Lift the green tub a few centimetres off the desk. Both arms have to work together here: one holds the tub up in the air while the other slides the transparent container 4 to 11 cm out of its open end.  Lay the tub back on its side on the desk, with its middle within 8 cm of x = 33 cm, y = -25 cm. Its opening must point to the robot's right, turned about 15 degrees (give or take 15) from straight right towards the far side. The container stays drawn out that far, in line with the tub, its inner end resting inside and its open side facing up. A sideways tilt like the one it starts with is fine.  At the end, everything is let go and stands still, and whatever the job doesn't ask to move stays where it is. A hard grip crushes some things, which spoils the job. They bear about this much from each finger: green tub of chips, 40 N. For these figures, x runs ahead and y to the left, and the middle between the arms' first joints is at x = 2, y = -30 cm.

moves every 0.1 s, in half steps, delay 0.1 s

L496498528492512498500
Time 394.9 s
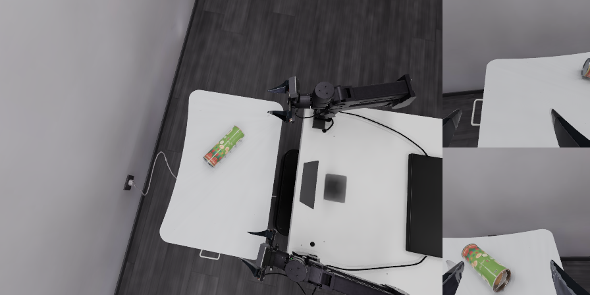C578 R541718337401515505507516598088 L517731207411535529531502595088

L490496555484524497500
L478482591475540503500
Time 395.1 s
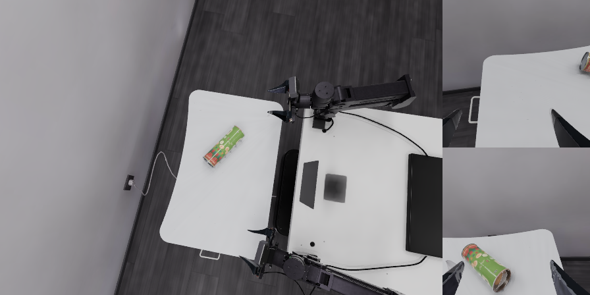C578 R541718337401515505507516598088 L517733212415541534539505592088

L468474614468552505500
L464476625466558507500
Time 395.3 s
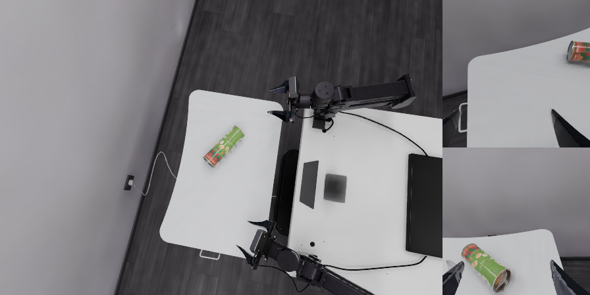C578 R541718337401515505507516598088 L515733223423547542554514583088

L463482627466562505500
L465494628465564502500
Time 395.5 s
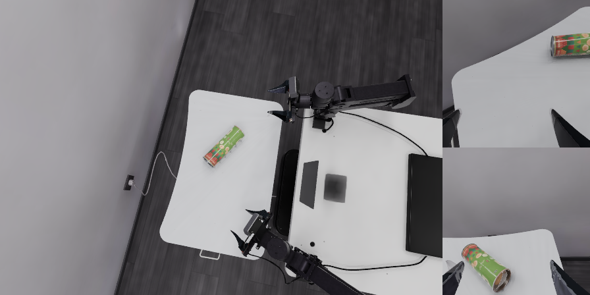C578 R541718337401515505507516598088 L511732234432553551569522569088

L470502626465566500500
L475514621464566498500
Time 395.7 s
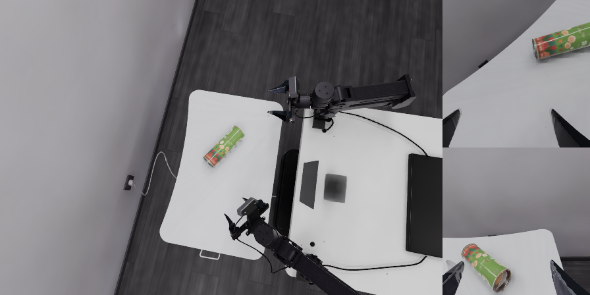C578 R541718337401515505507516598088 L507732247443559557581529551088

L478522616464566498500
L483530613464566496500
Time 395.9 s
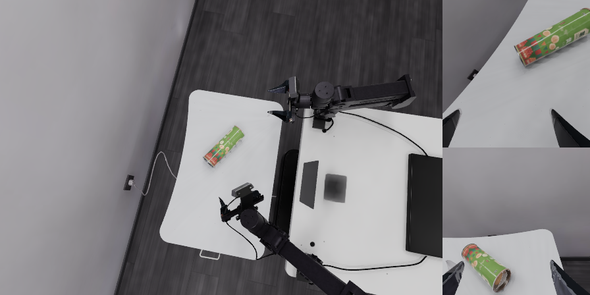C578 R541718337401515505507516598088 L504733258456567560590533529088

L486534610464568496500
L491542605464568494500
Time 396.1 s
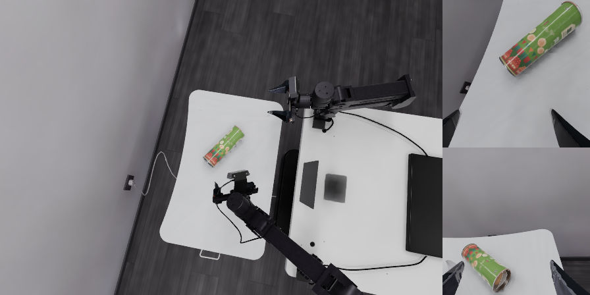C578 R541718337401515505507516598088 L500736270469574560594534506088

L496548600464568494500
L504554591465570492500
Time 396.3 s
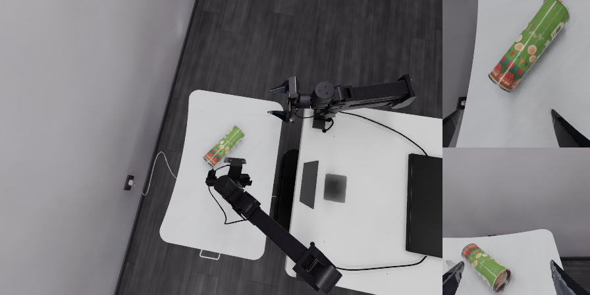C578 R541718337401515505507516598088 L498741280483581556593532483088

L509556586467570493500
L517554569469564491500
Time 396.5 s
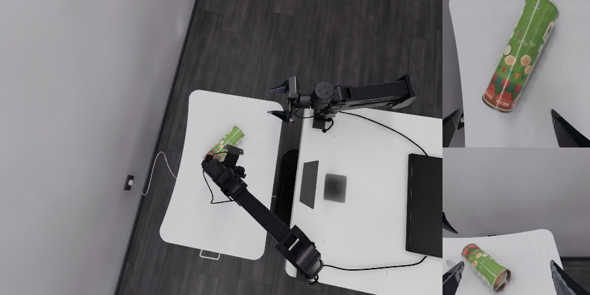C578 R541718337401515505507516598088 L497746290495587550588528460088

L520550556473558492500
L521538535479544491500
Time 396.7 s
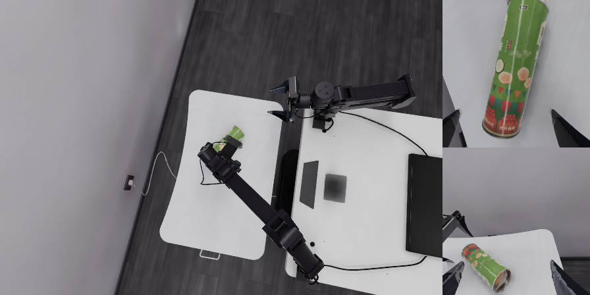C578 R541718337401515505507516598088 L497751296505591542579522443088

L521528523485532493500
L517512508491518494500
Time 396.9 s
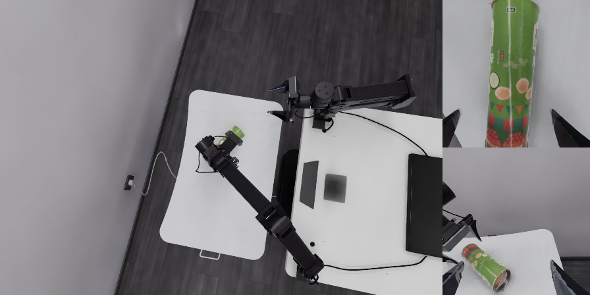C578 R541718337401515505507516598088 L498755299510593536573518434088

L514502501495508495500
L509496498
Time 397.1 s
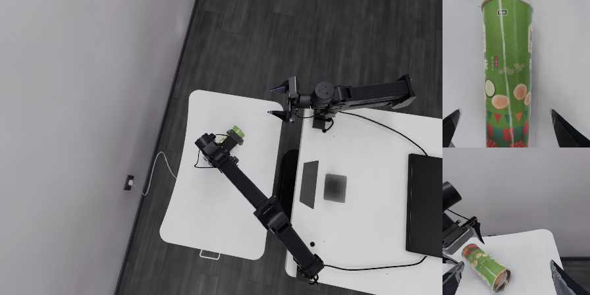C578 R541718337401515505507516598088 L499755299512593534571516431088

L507496497
L509498498
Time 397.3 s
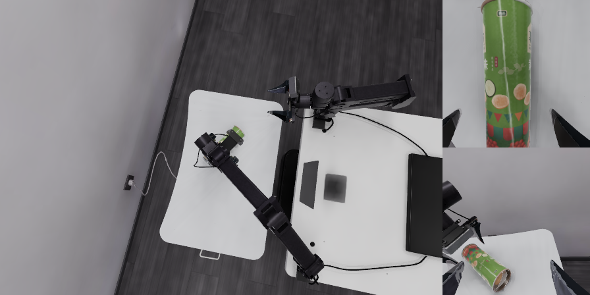C578 R541718337401515505507516598088 L499755299512593534571516431088

L509498498
L506498499
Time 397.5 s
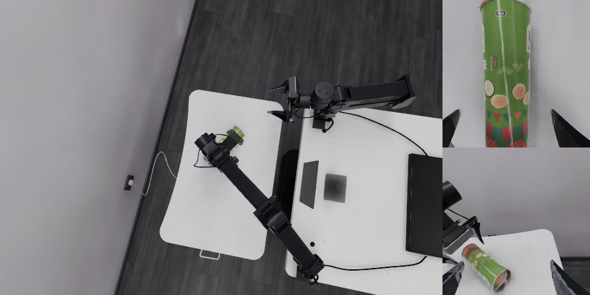C578 R541718337401515505507516598088 L499755299513593534571515431088

L506498501
L504496501
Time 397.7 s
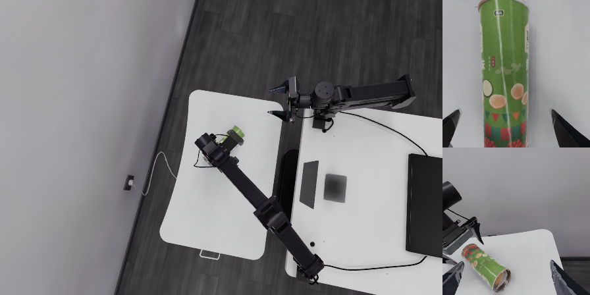C578 R541718337401515505507516598088 L499755299513593533571515431088

L502496502
hold
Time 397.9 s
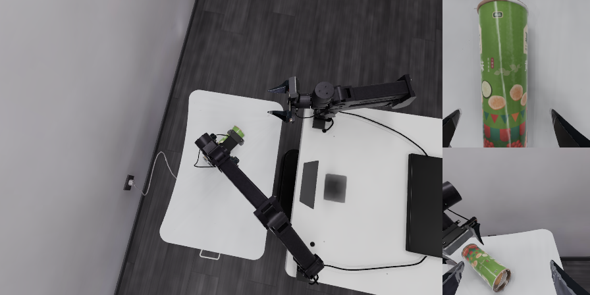C578 R541718337401515505507516598088 L500755299514593534571514431088

hold
hold
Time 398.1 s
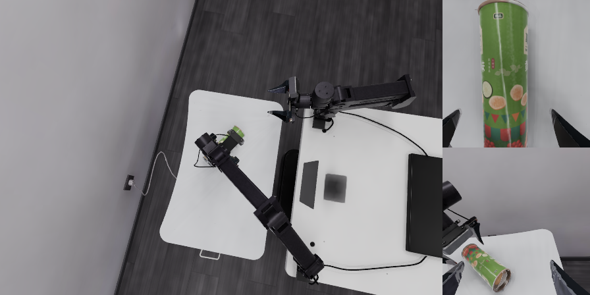C578 R541718337401515505507516598088 L500755299514593534571515431088

hold
L504512511
L506526520502500500500
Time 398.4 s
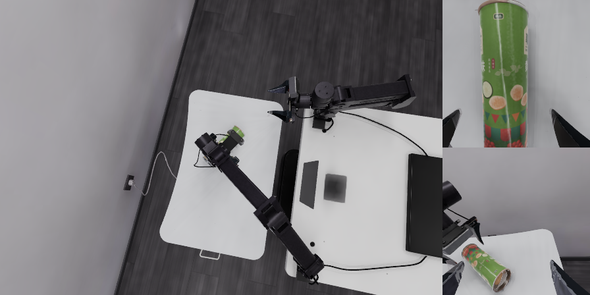C578 R541718337401515505507516598088 L500755300514593534571515431088

L510548529
L511558533
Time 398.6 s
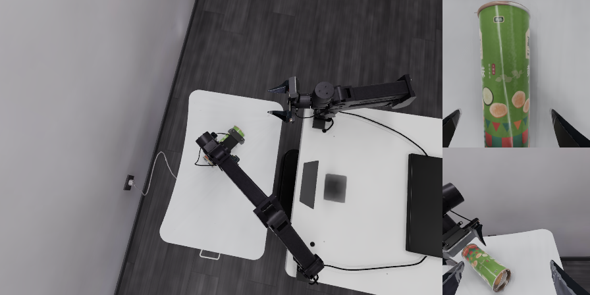C578 R541718337401515505507516598088 L501759302514593534570516430088

L508560530
L504554528
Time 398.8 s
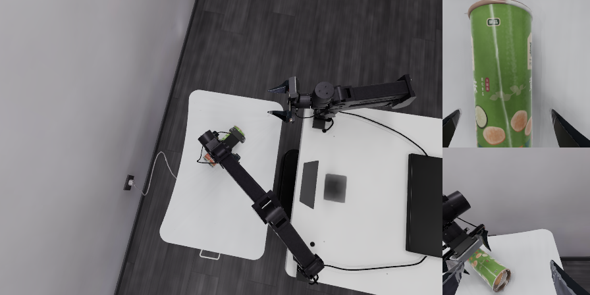C578 R541718337401515505507516598088 L502765305515593534570515430088

L500538520
L497528514
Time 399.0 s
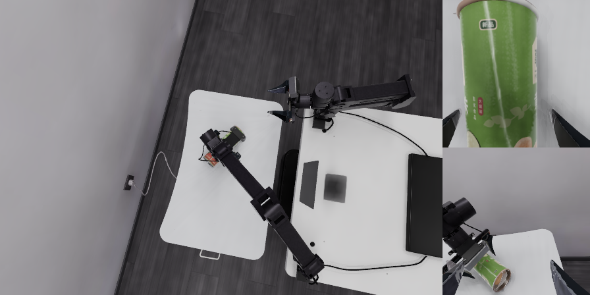C578 R541718337401515505507516598088 L503770307515593534570515430088

L496514507501498504491
L495508503501498504491
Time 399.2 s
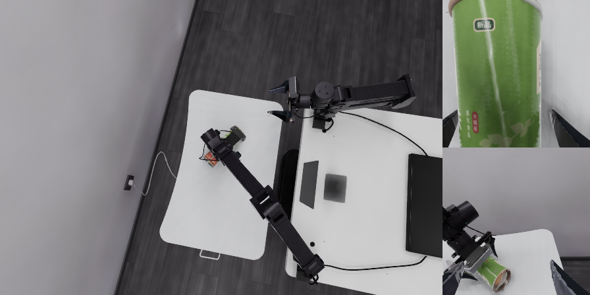C578 R541718337401515505507516598088 L503771308515593535570515430085

L496504501500498502460
L493498503500496502460
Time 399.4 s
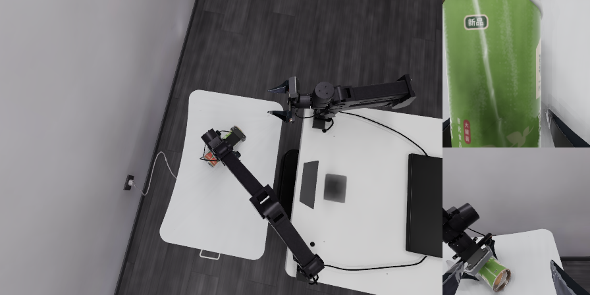C578 R541718337401515505507516598088 L503772308514593535570516430068

L496500501500496502460
L496502499500498502460
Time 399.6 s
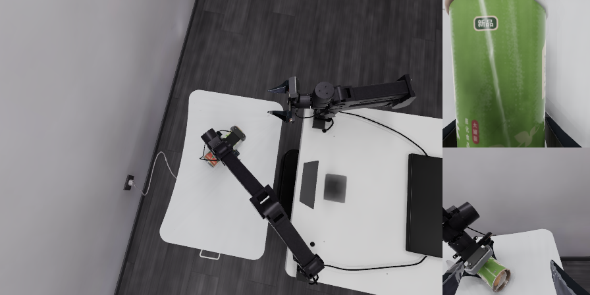C578 R541718337401515505507516598088 L503772308514593535570515431069

L496500501500498502460
hold
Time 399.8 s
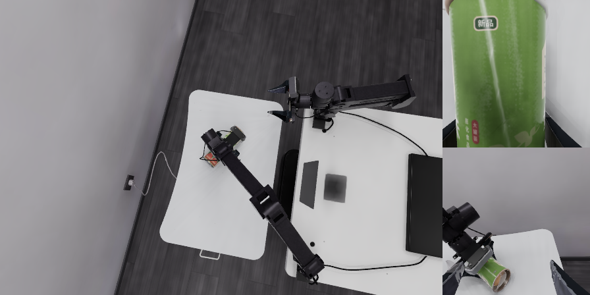C578 R541718337401515505507516598088 L503772308514593535570515431069

hold
hold
hold
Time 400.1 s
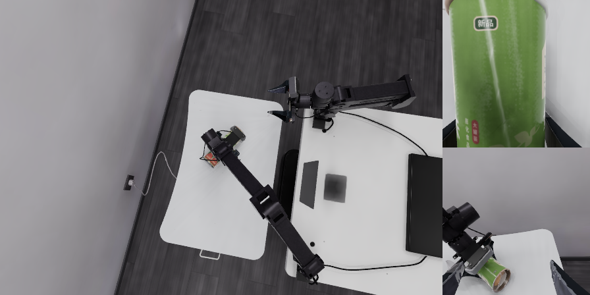C578 R541718337401515505507516598088 L503772308514593535571515431069

R489506485497490497495 L499482496
R480512469493482494495 L498464489500498502490
R467514446485466493487 L502450472504484499490
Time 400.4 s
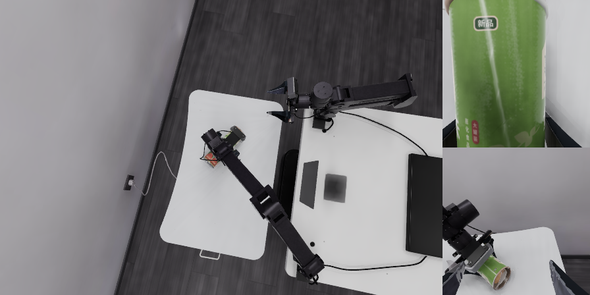C578 R540720335402519500503517598084 L503771307512593534571515431069

R458514433481458492489 L505440458512472494490
R454512422479452491485 L504444446515464495490
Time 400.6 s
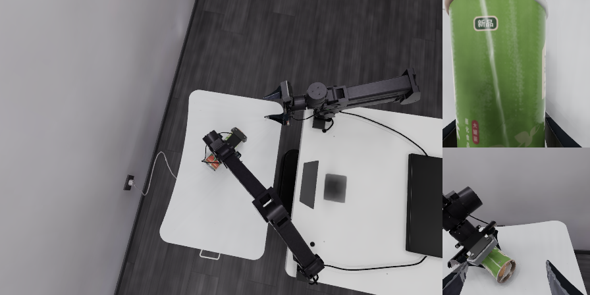C578 R536725330404526487493523597075 L505766302511593535576515437069

R452504422477452495490 L502450435516464493490
R451504424476450497485 L506460428516468493490
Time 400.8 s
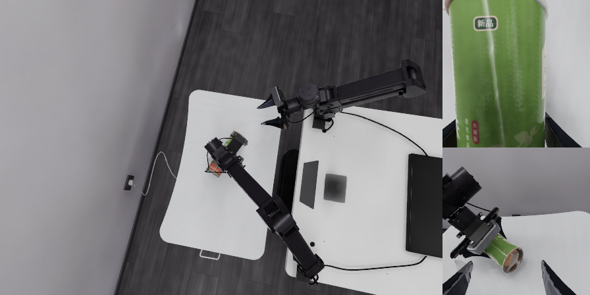C578 R532728322409530471480530593066 L505762294507592539584516448069

R453508424475450494489 L508466426515472495490
R458512423475448494485 L509472424513476495490
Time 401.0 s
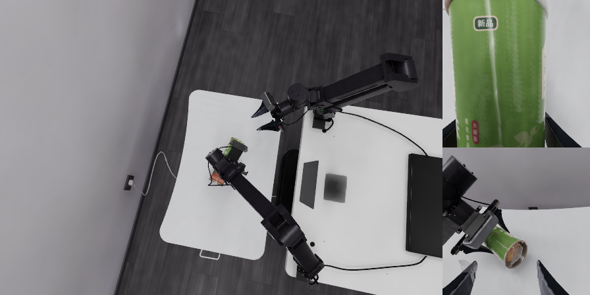C578 R527731316417532454468539586056 L505759285503591542589516457069

R461518426473446492490 L511474425513478495490
R469526428472444488485 L511478431513482495490
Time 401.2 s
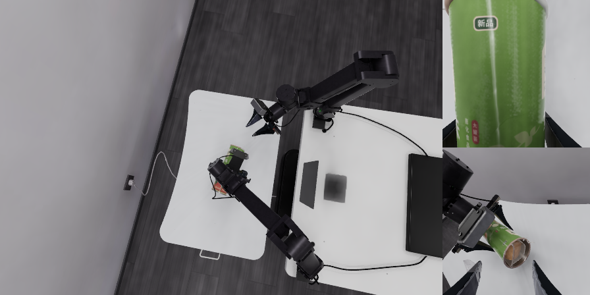C578 R523734309427531439456548576047 L507758277501590544592516465069

R473532426471442485490 L510482439511486496490
R486534435472444486488 L507486459511490498490
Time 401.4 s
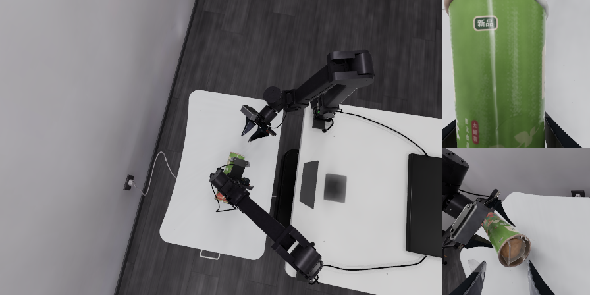C578 R519738302441528424447557563038 L507757270498589545594517471069

R494532445474448486492 L506490473509494498490
R501522459480460489492 L506490491509498498490
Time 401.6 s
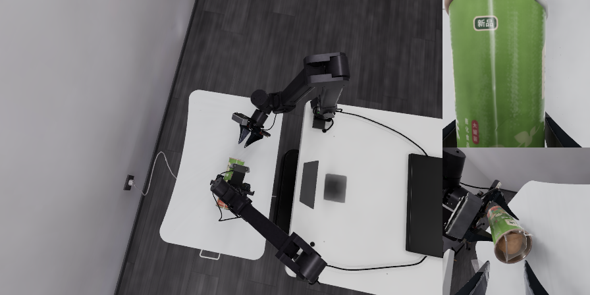C578 R518741297455524414441565549031 L507756266497589546595517474069

R507518469485470493495 L506492501507502497490
R510508482491482496500 L503492507507502497490
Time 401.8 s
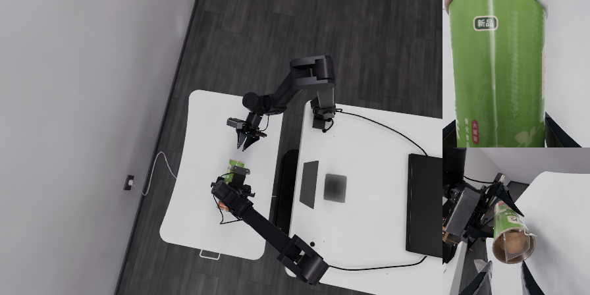C578 R517744295464521409439569540027 L508756266497588547595517474069

R510502492496490499500 L503494507505502497490
R507496495 L503494507505502497490
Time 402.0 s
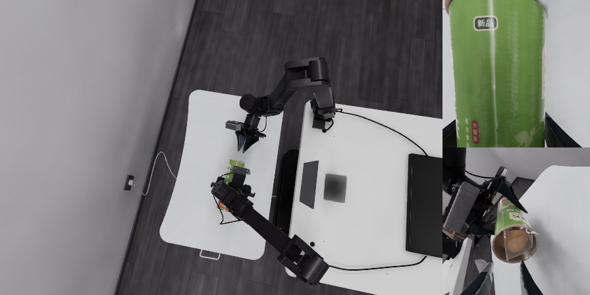C578 R518744294466520408439569538027 L508756266497588547595517475069

R505498497 L505494507505502497490
R505498497 L503496503
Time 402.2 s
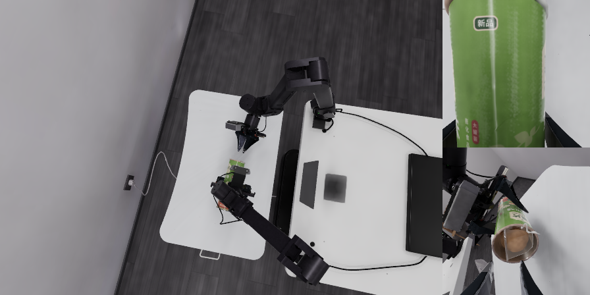C578 R518744294466520408439569538027 L508756266497588548595517474069

R505498497 L502496502
R505498497
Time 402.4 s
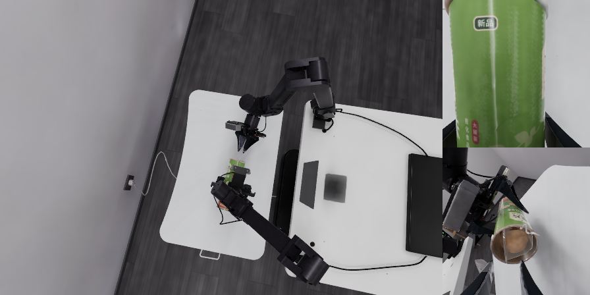C578 R518744294467520408438569537027 L508755266498587548595517474069

hold
hold
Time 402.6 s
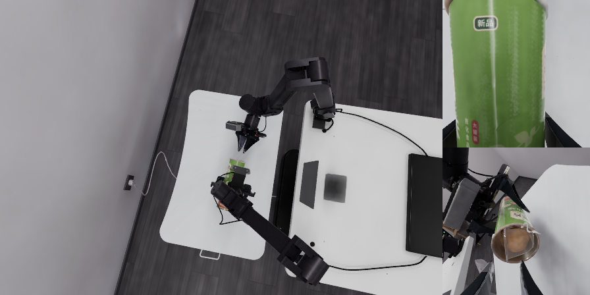C578 R518744294467520407438570536027 L508755267498587549595517474069

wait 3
R500502490500500502491
R500506480499500504491
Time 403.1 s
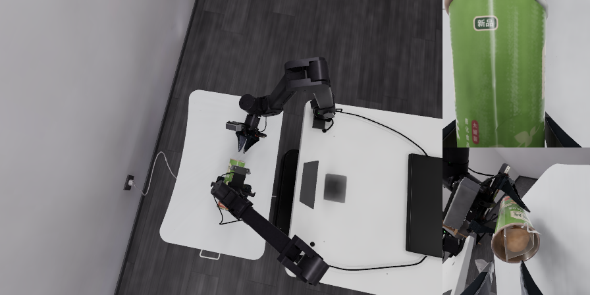C578 R519744293468519407437569536023 L508755267498587549595516474069

R496508470501500504495
R491510467501502504500
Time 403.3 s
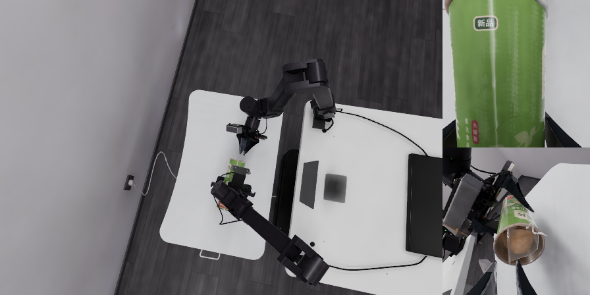C578 R519744290469519407436569535019 L508755267498587549595516474069

R488508473
R488506479
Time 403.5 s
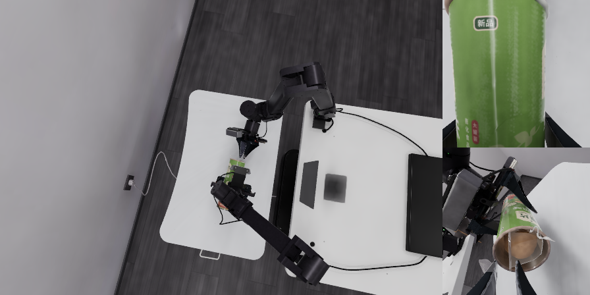C578 R519745286470518406435568534019 L508755267498587549595516474069

R489504485
R490504490
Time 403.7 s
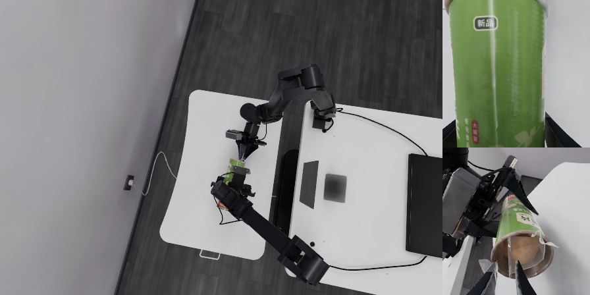C578 R518745285469518407435568534019 L508755267498587549595516474069

R491502496502504500481
R494502499502504500481
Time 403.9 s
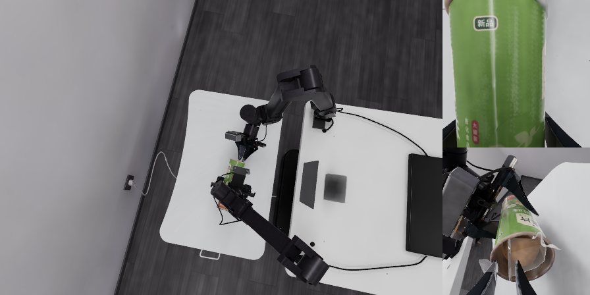C578 R517746285468519407435567536006 L508755266498588548595516475069

R498500498500502500494
L501500504
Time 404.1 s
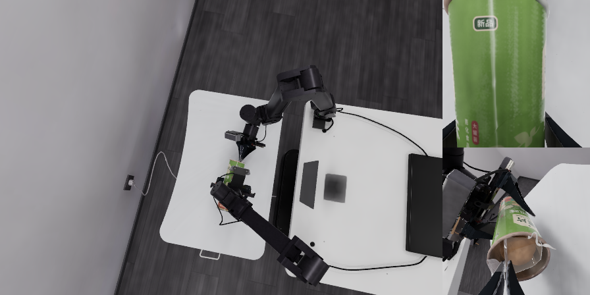C578 R517746285467519407436567537003 L508755266498588548595516475069

L501498504
L501498504
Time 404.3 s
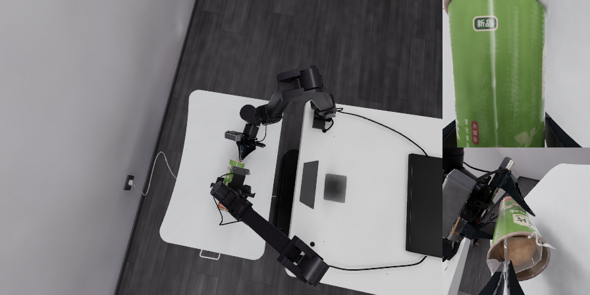C578 R517746285467519407436567537003 L508755266498588548595516475069

L501500504
L501500504
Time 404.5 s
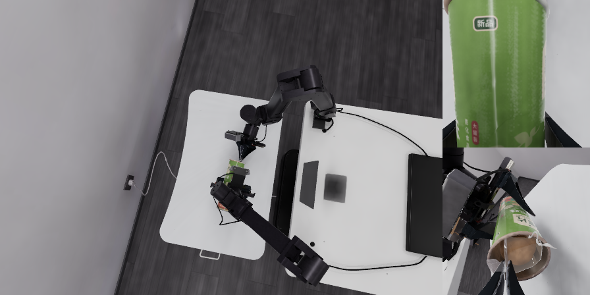C578 R517746285467519408436567537003 L508755266498588548595516475069

L501498504
L503498505
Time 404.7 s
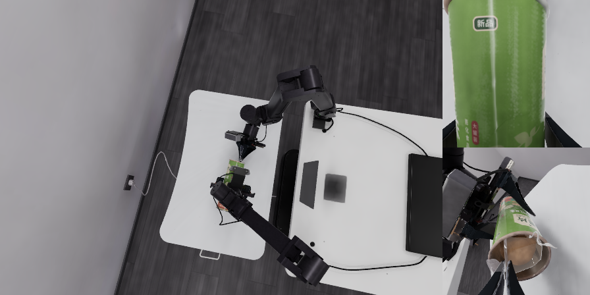C578 R517746284467519408436567537003 L507755266497588548595516475069

L503498505
L503498505
L503498505
L503498505
R501498504 L503498505
R504498509498498498498 L503498505
R507496522497500493498 L503498505
R511494533496500491498
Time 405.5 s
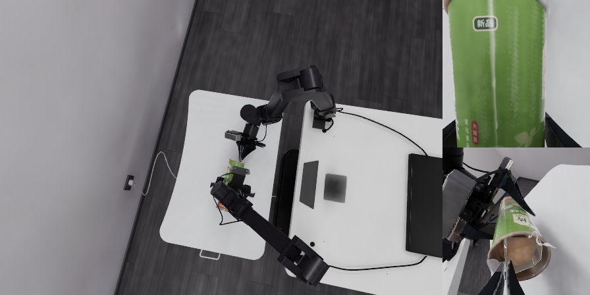C578 R517746286467519408436568537003 L508755267498587549595517474069

R513494544497500487498 L499502496
R513494550497500485498 L495504487
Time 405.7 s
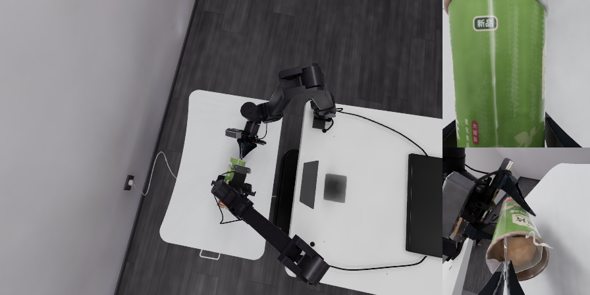C578 R518744288468518407438571535003 L509754268499586551595516474069

R514496554497502485498 L493506486494498501490
R514496554497502487498 L495506487494498501490
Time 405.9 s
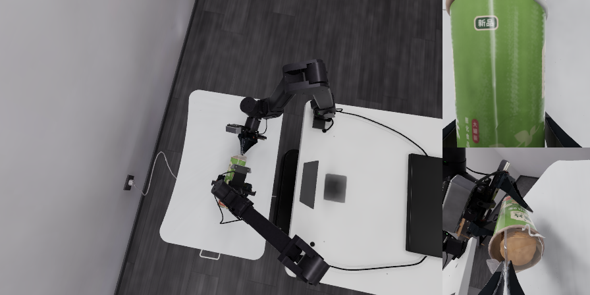C578 R519744293468519407442574535003 L509754268499586551595516474069

R516496549497502487498 L496506489
R515496542497500487498 L498506491
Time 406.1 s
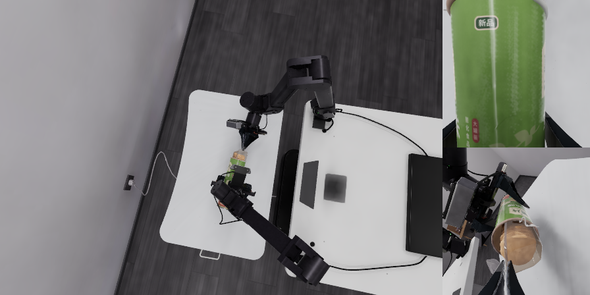C578 R520743298468520407445576535003 L508754267499587550595516474069

R511498531498500491498 L499504496
R509498523497500493498 L499504496
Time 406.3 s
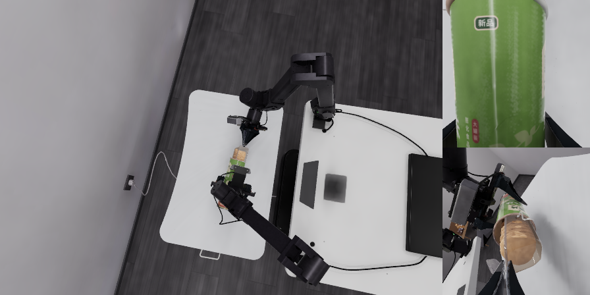C578 R521743301468520407448578535003 L508755267499587549595516474069

R507498514
R506498510
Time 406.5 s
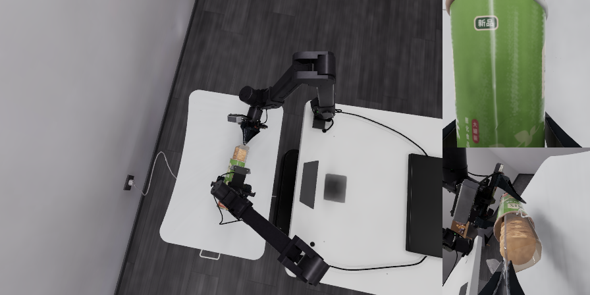C578 R522743301469520407449578535003 L508755267499587549595516474069

R505498507
R503498507
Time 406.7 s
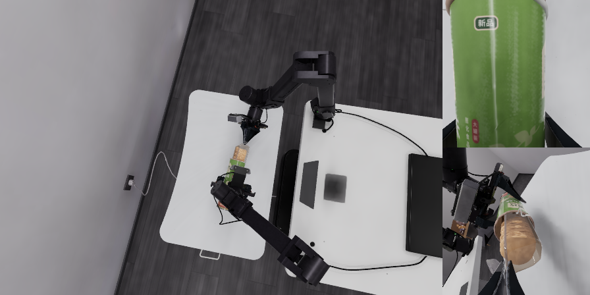C578 R522743301469520407448578535003 L508755267498587549595516474069

R503498507
R503498507
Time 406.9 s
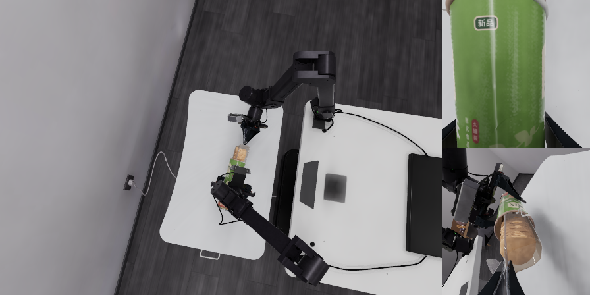C578 R522743302469520407449579535003 L508755267498587549595516474069

R503498505
hold
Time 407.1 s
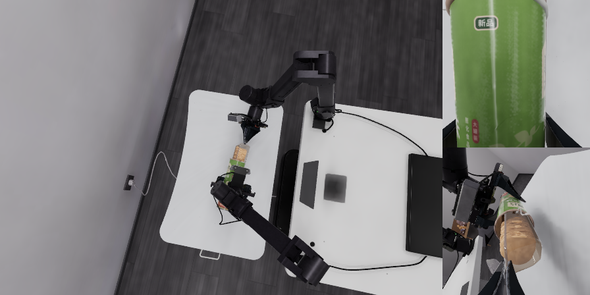C578 R522743302468520407449579535003 L508755266498587549595516474069

hold
hold
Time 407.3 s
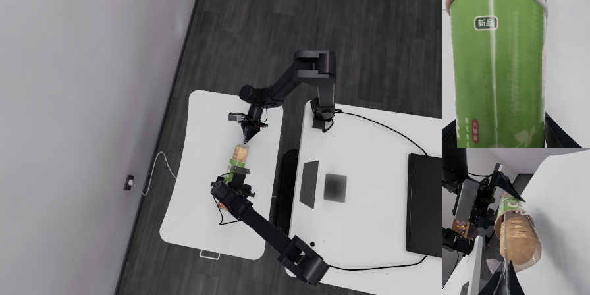C578 R522743302468520407449579535003 L508755266498587549595516474069

hold
R500498498498498502519
R500498498500498502519
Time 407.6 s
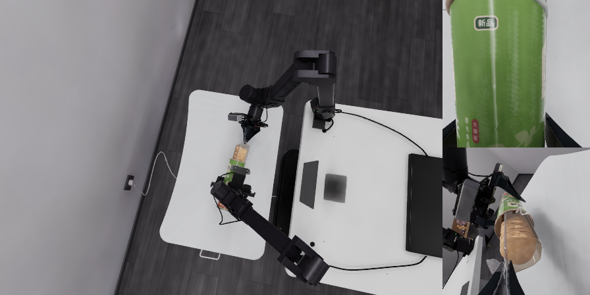C578 R522743302469519407448579533008 L508755266498587549595516474069

R498500500500500500513
R497506503 L501496504
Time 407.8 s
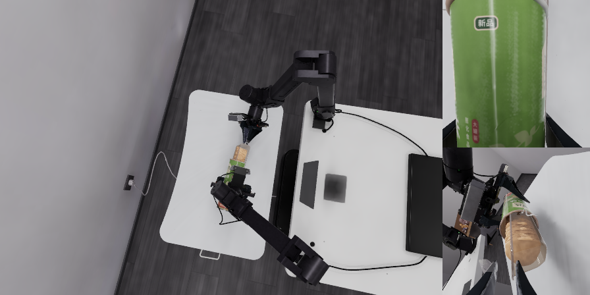C578 R522742302470518406448579532020 L508755266498588548595516474069

R497504503 L501496504
R498504502 L501496504
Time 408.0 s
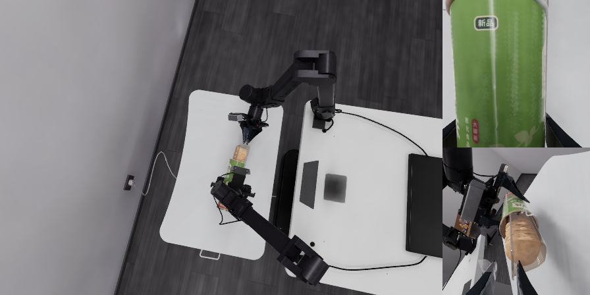C578 R522742302470518406448579532020 L508755266498588548595516474069

R498504502 L500496502
R501502515502502498510 L500498502
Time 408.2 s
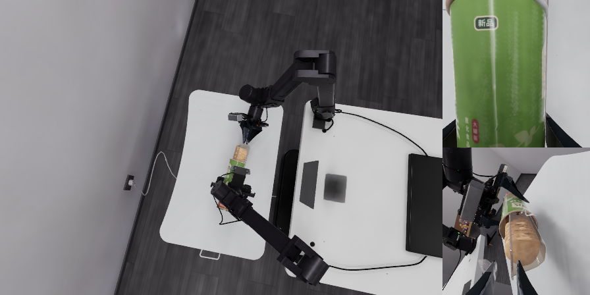C578 R522742302469519407448579533020 L508755266498588548595516474069

R506498526502502500510 L501498504
R513486544500512500523 L503504505500496500490
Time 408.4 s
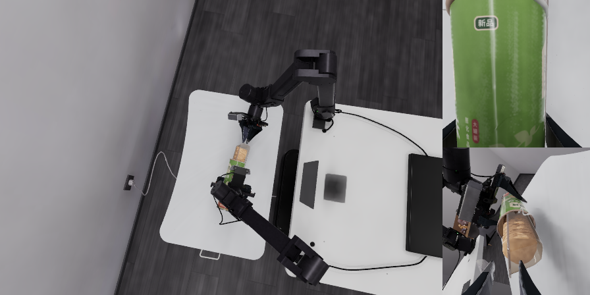C578 R522743305468520408449579535029 L508755266498588548595516474069

R519476553498520502519 L505510505498490502490
R518466555498524502528 L509524506494480501490
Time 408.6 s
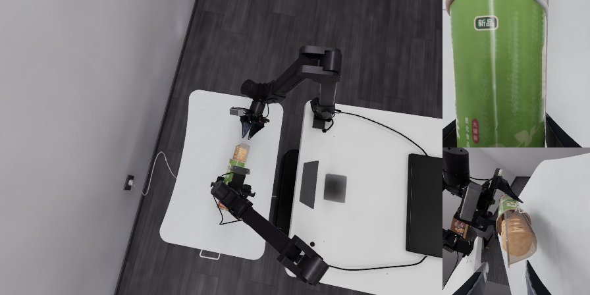C578 R524741310461521410452579539046 L508756267497588548596516476069

R513460550498524502520 L509534504489474502490
R511464535498518502523 L505540503489468502490
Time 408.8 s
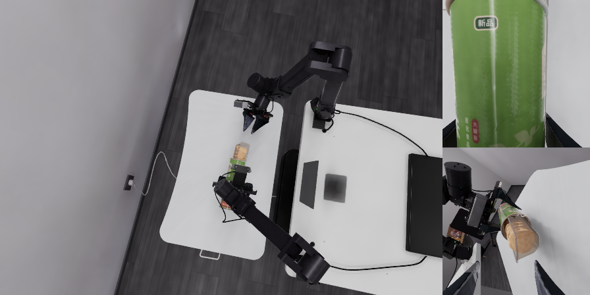C578 R525737315454520414455579542064 L510759268494589545597516482069

R507472524498514500515 L503544503489466504490
R505482513498510500516 L500544500489468504490
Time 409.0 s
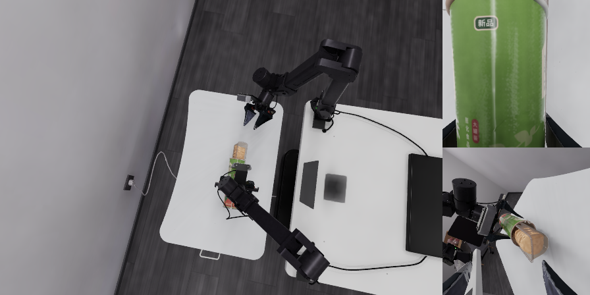C578 R526734318450519416457579544078 L511763268490590542598515491069

R502488511500506500510 L496540499489470504490
R499494506500504500505 L494534499493478503490
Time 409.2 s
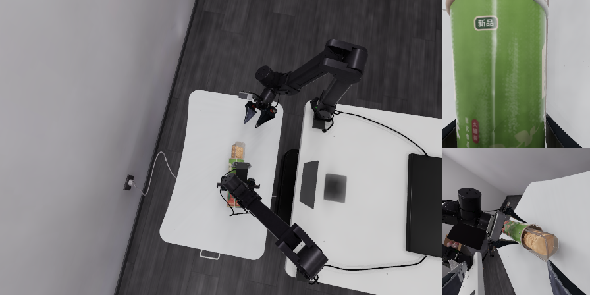C578 R526733319448519417458579545086 L512767268486592538599515498069

L495528497495486503490
L495522497497492503490
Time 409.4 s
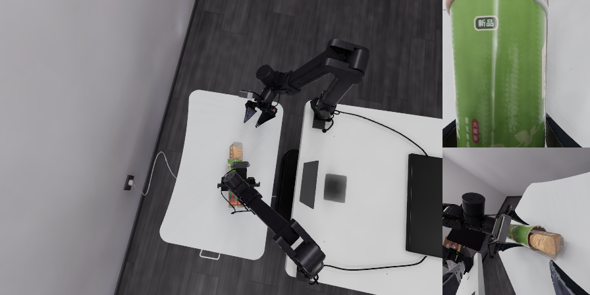C578 R526733319447519417458579545087 L512769268485592536599515502069

L495518497497496503490
L495512497
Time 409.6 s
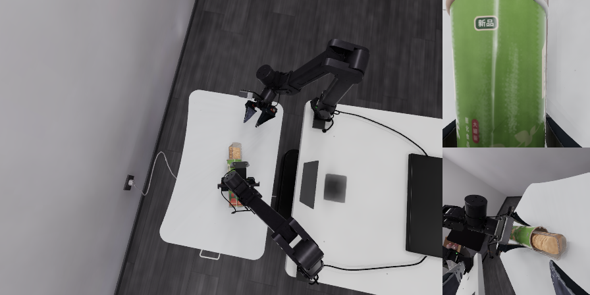C578 R526733319447519417458579545087 L512771269485592536599515503069

L495506495
L495504495
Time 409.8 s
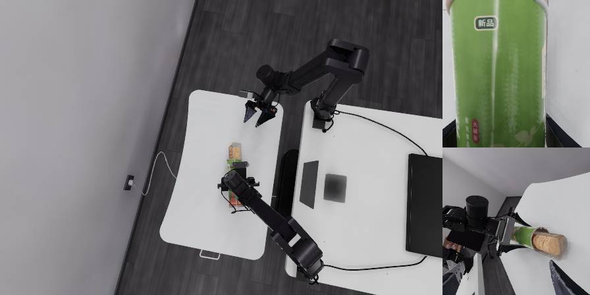C578 R526733319447519417458579545087 L512771269485592536599515503069

L495504495
L495504495
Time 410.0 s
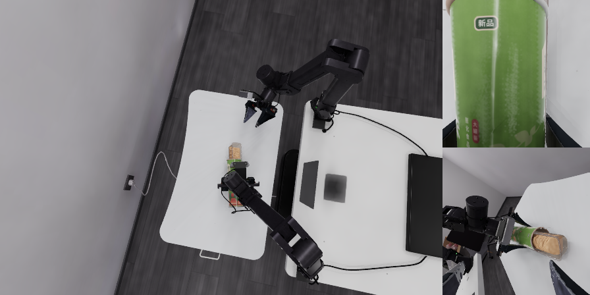C578 R526733319447519417458579545087 L512771269485592536599515503069

L495504495
L497502497
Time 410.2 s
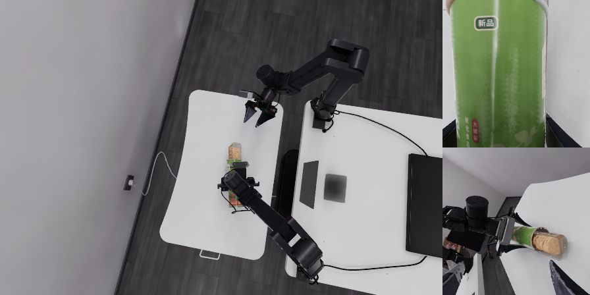C578 R526733319447519417458579545087 L511771268484592535599516503069

hold
hold
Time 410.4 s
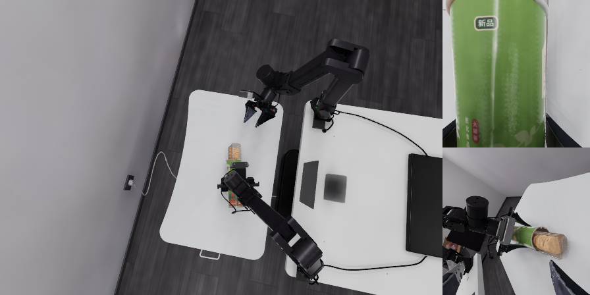C578 R526733319447519417458579545087 L511771268483592535599516504069

hold
hold
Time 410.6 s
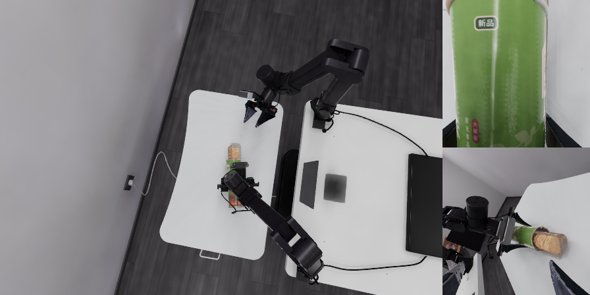C578 R526733319447519417458579545087 L511771268483592535599517504069

L500502500
L500506500
L500508500
L500508500
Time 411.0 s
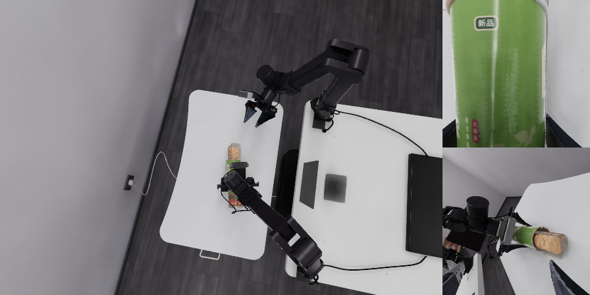C578 R526733319447519417458579545087 L511772268483592535598517504069

L500500500
hold
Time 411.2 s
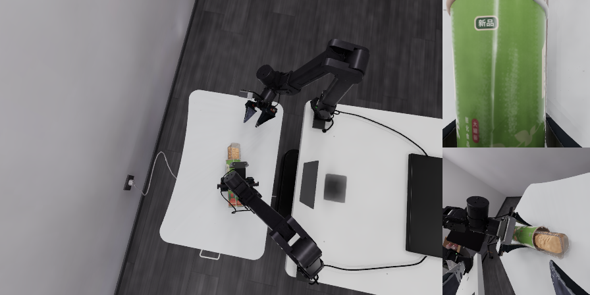C578 R526733319447519417458579545087 L511772268483592535598517504069

hold
hold
L500502500500500500521
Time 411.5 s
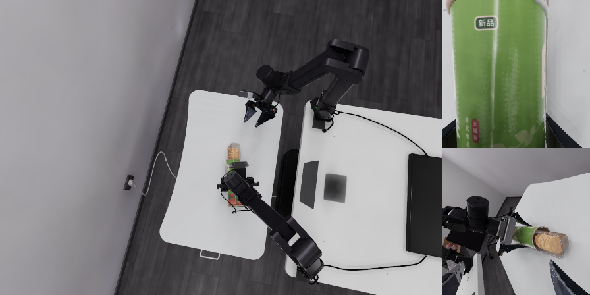C578 R526733319447519417458579545087 L511772268483592535598517504069

L500502498500500500521
L500502498500500500517
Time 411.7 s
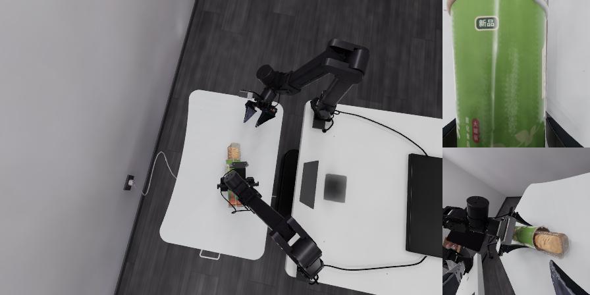C578 R526733319447519417458579545087 L511772269483592535598517504085

hold
hold
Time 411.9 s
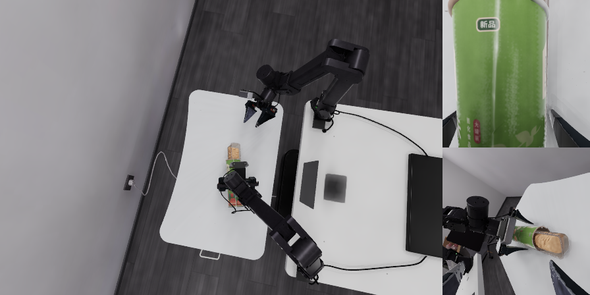C578 R526733319447519417458579545087 L511772269483592535598517504087

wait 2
L500482500
L500464500
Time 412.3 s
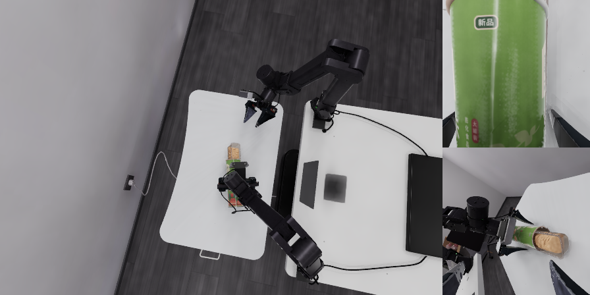C578 R526733319447519417458579545087 L511772268483592535599517504087

L500428500
L500404502
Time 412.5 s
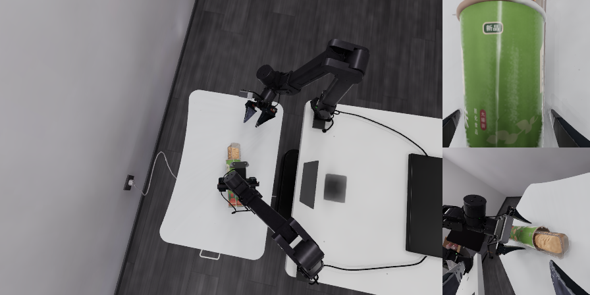C578 R526733319447519417458579545087 L511766268483592535598517504087

L502398500
L507404497
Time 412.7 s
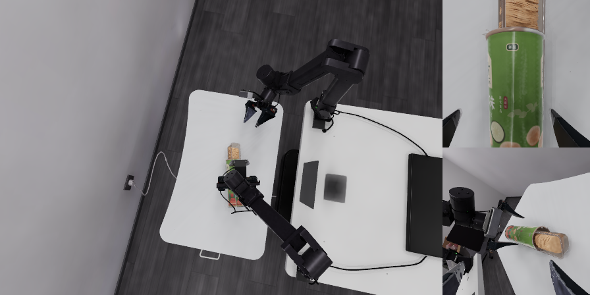C578 R526733319447519417458579545087 L510755269482591537598518504087

L508426493
L505446495
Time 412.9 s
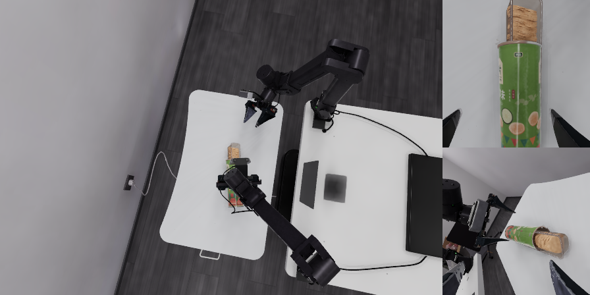C578 R526733319447519417458579545087 L510747269482591536598518504087

L505474495
L503488497
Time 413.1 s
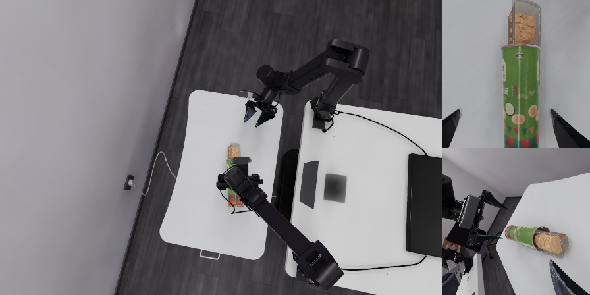C578 R526733319447519417458579545087 L511745269483592536598517504087

L500494498
L500492500
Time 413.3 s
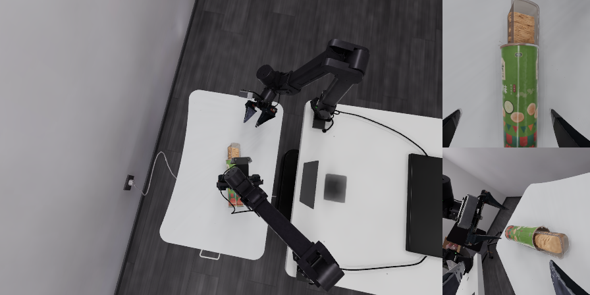C578 R526733319447519417458579545087 L511745269483592535599516504087

L500492500
L500492500
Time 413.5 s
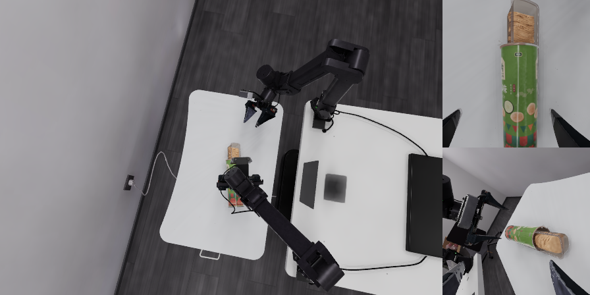C578 R526733319447519417458579545087 L511745268483592535599516504087

L500494500
hold
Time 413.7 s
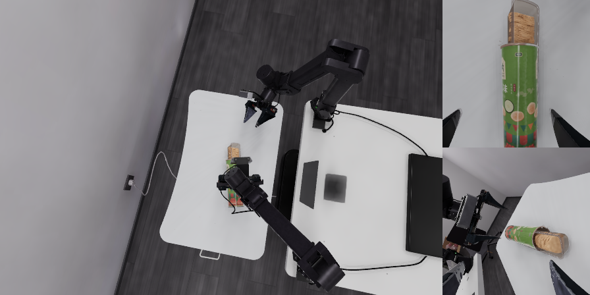C578 R526733319447519417458579545087 L511744269483592535599517504087

hold
hold
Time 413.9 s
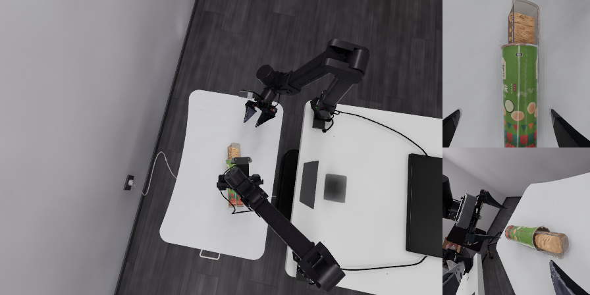C578 R526733319447519417458579545087 L511744268483592535598517504087

hold
hold
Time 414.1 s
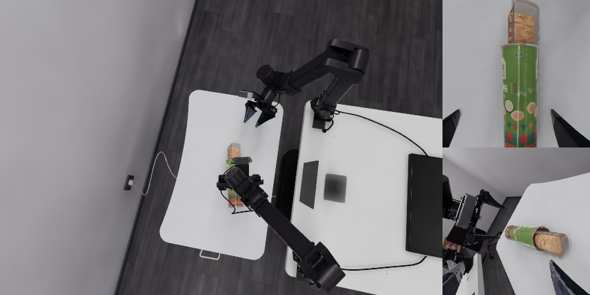C578 R526733319447519417458579545087 L511744268483592535598517504087

hold
hold
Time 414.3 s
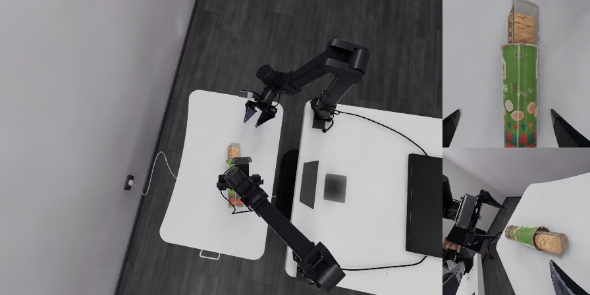C578 R526733319447519417458579545087 L511744268483592535598517504087

hold
hold
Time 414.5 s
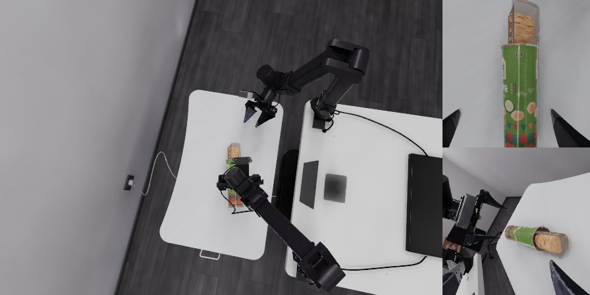C578 R526733319447519417458579545087 L511744269483592535598517504087

hold
hold
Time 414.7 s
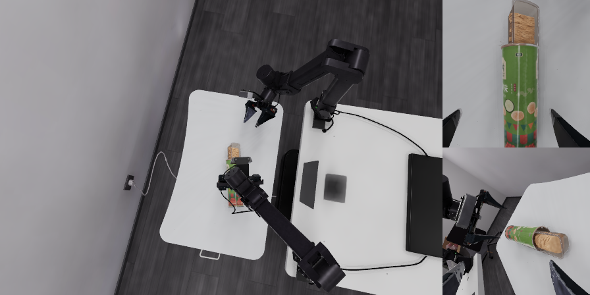C578 R526733319447519417458579545087 L511744269483592535598517504087

hold
hold
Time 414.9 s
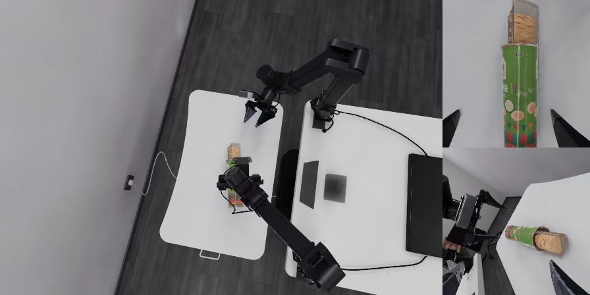C578 R526733319447519417458579545087 L511744269483592535598517504087

done
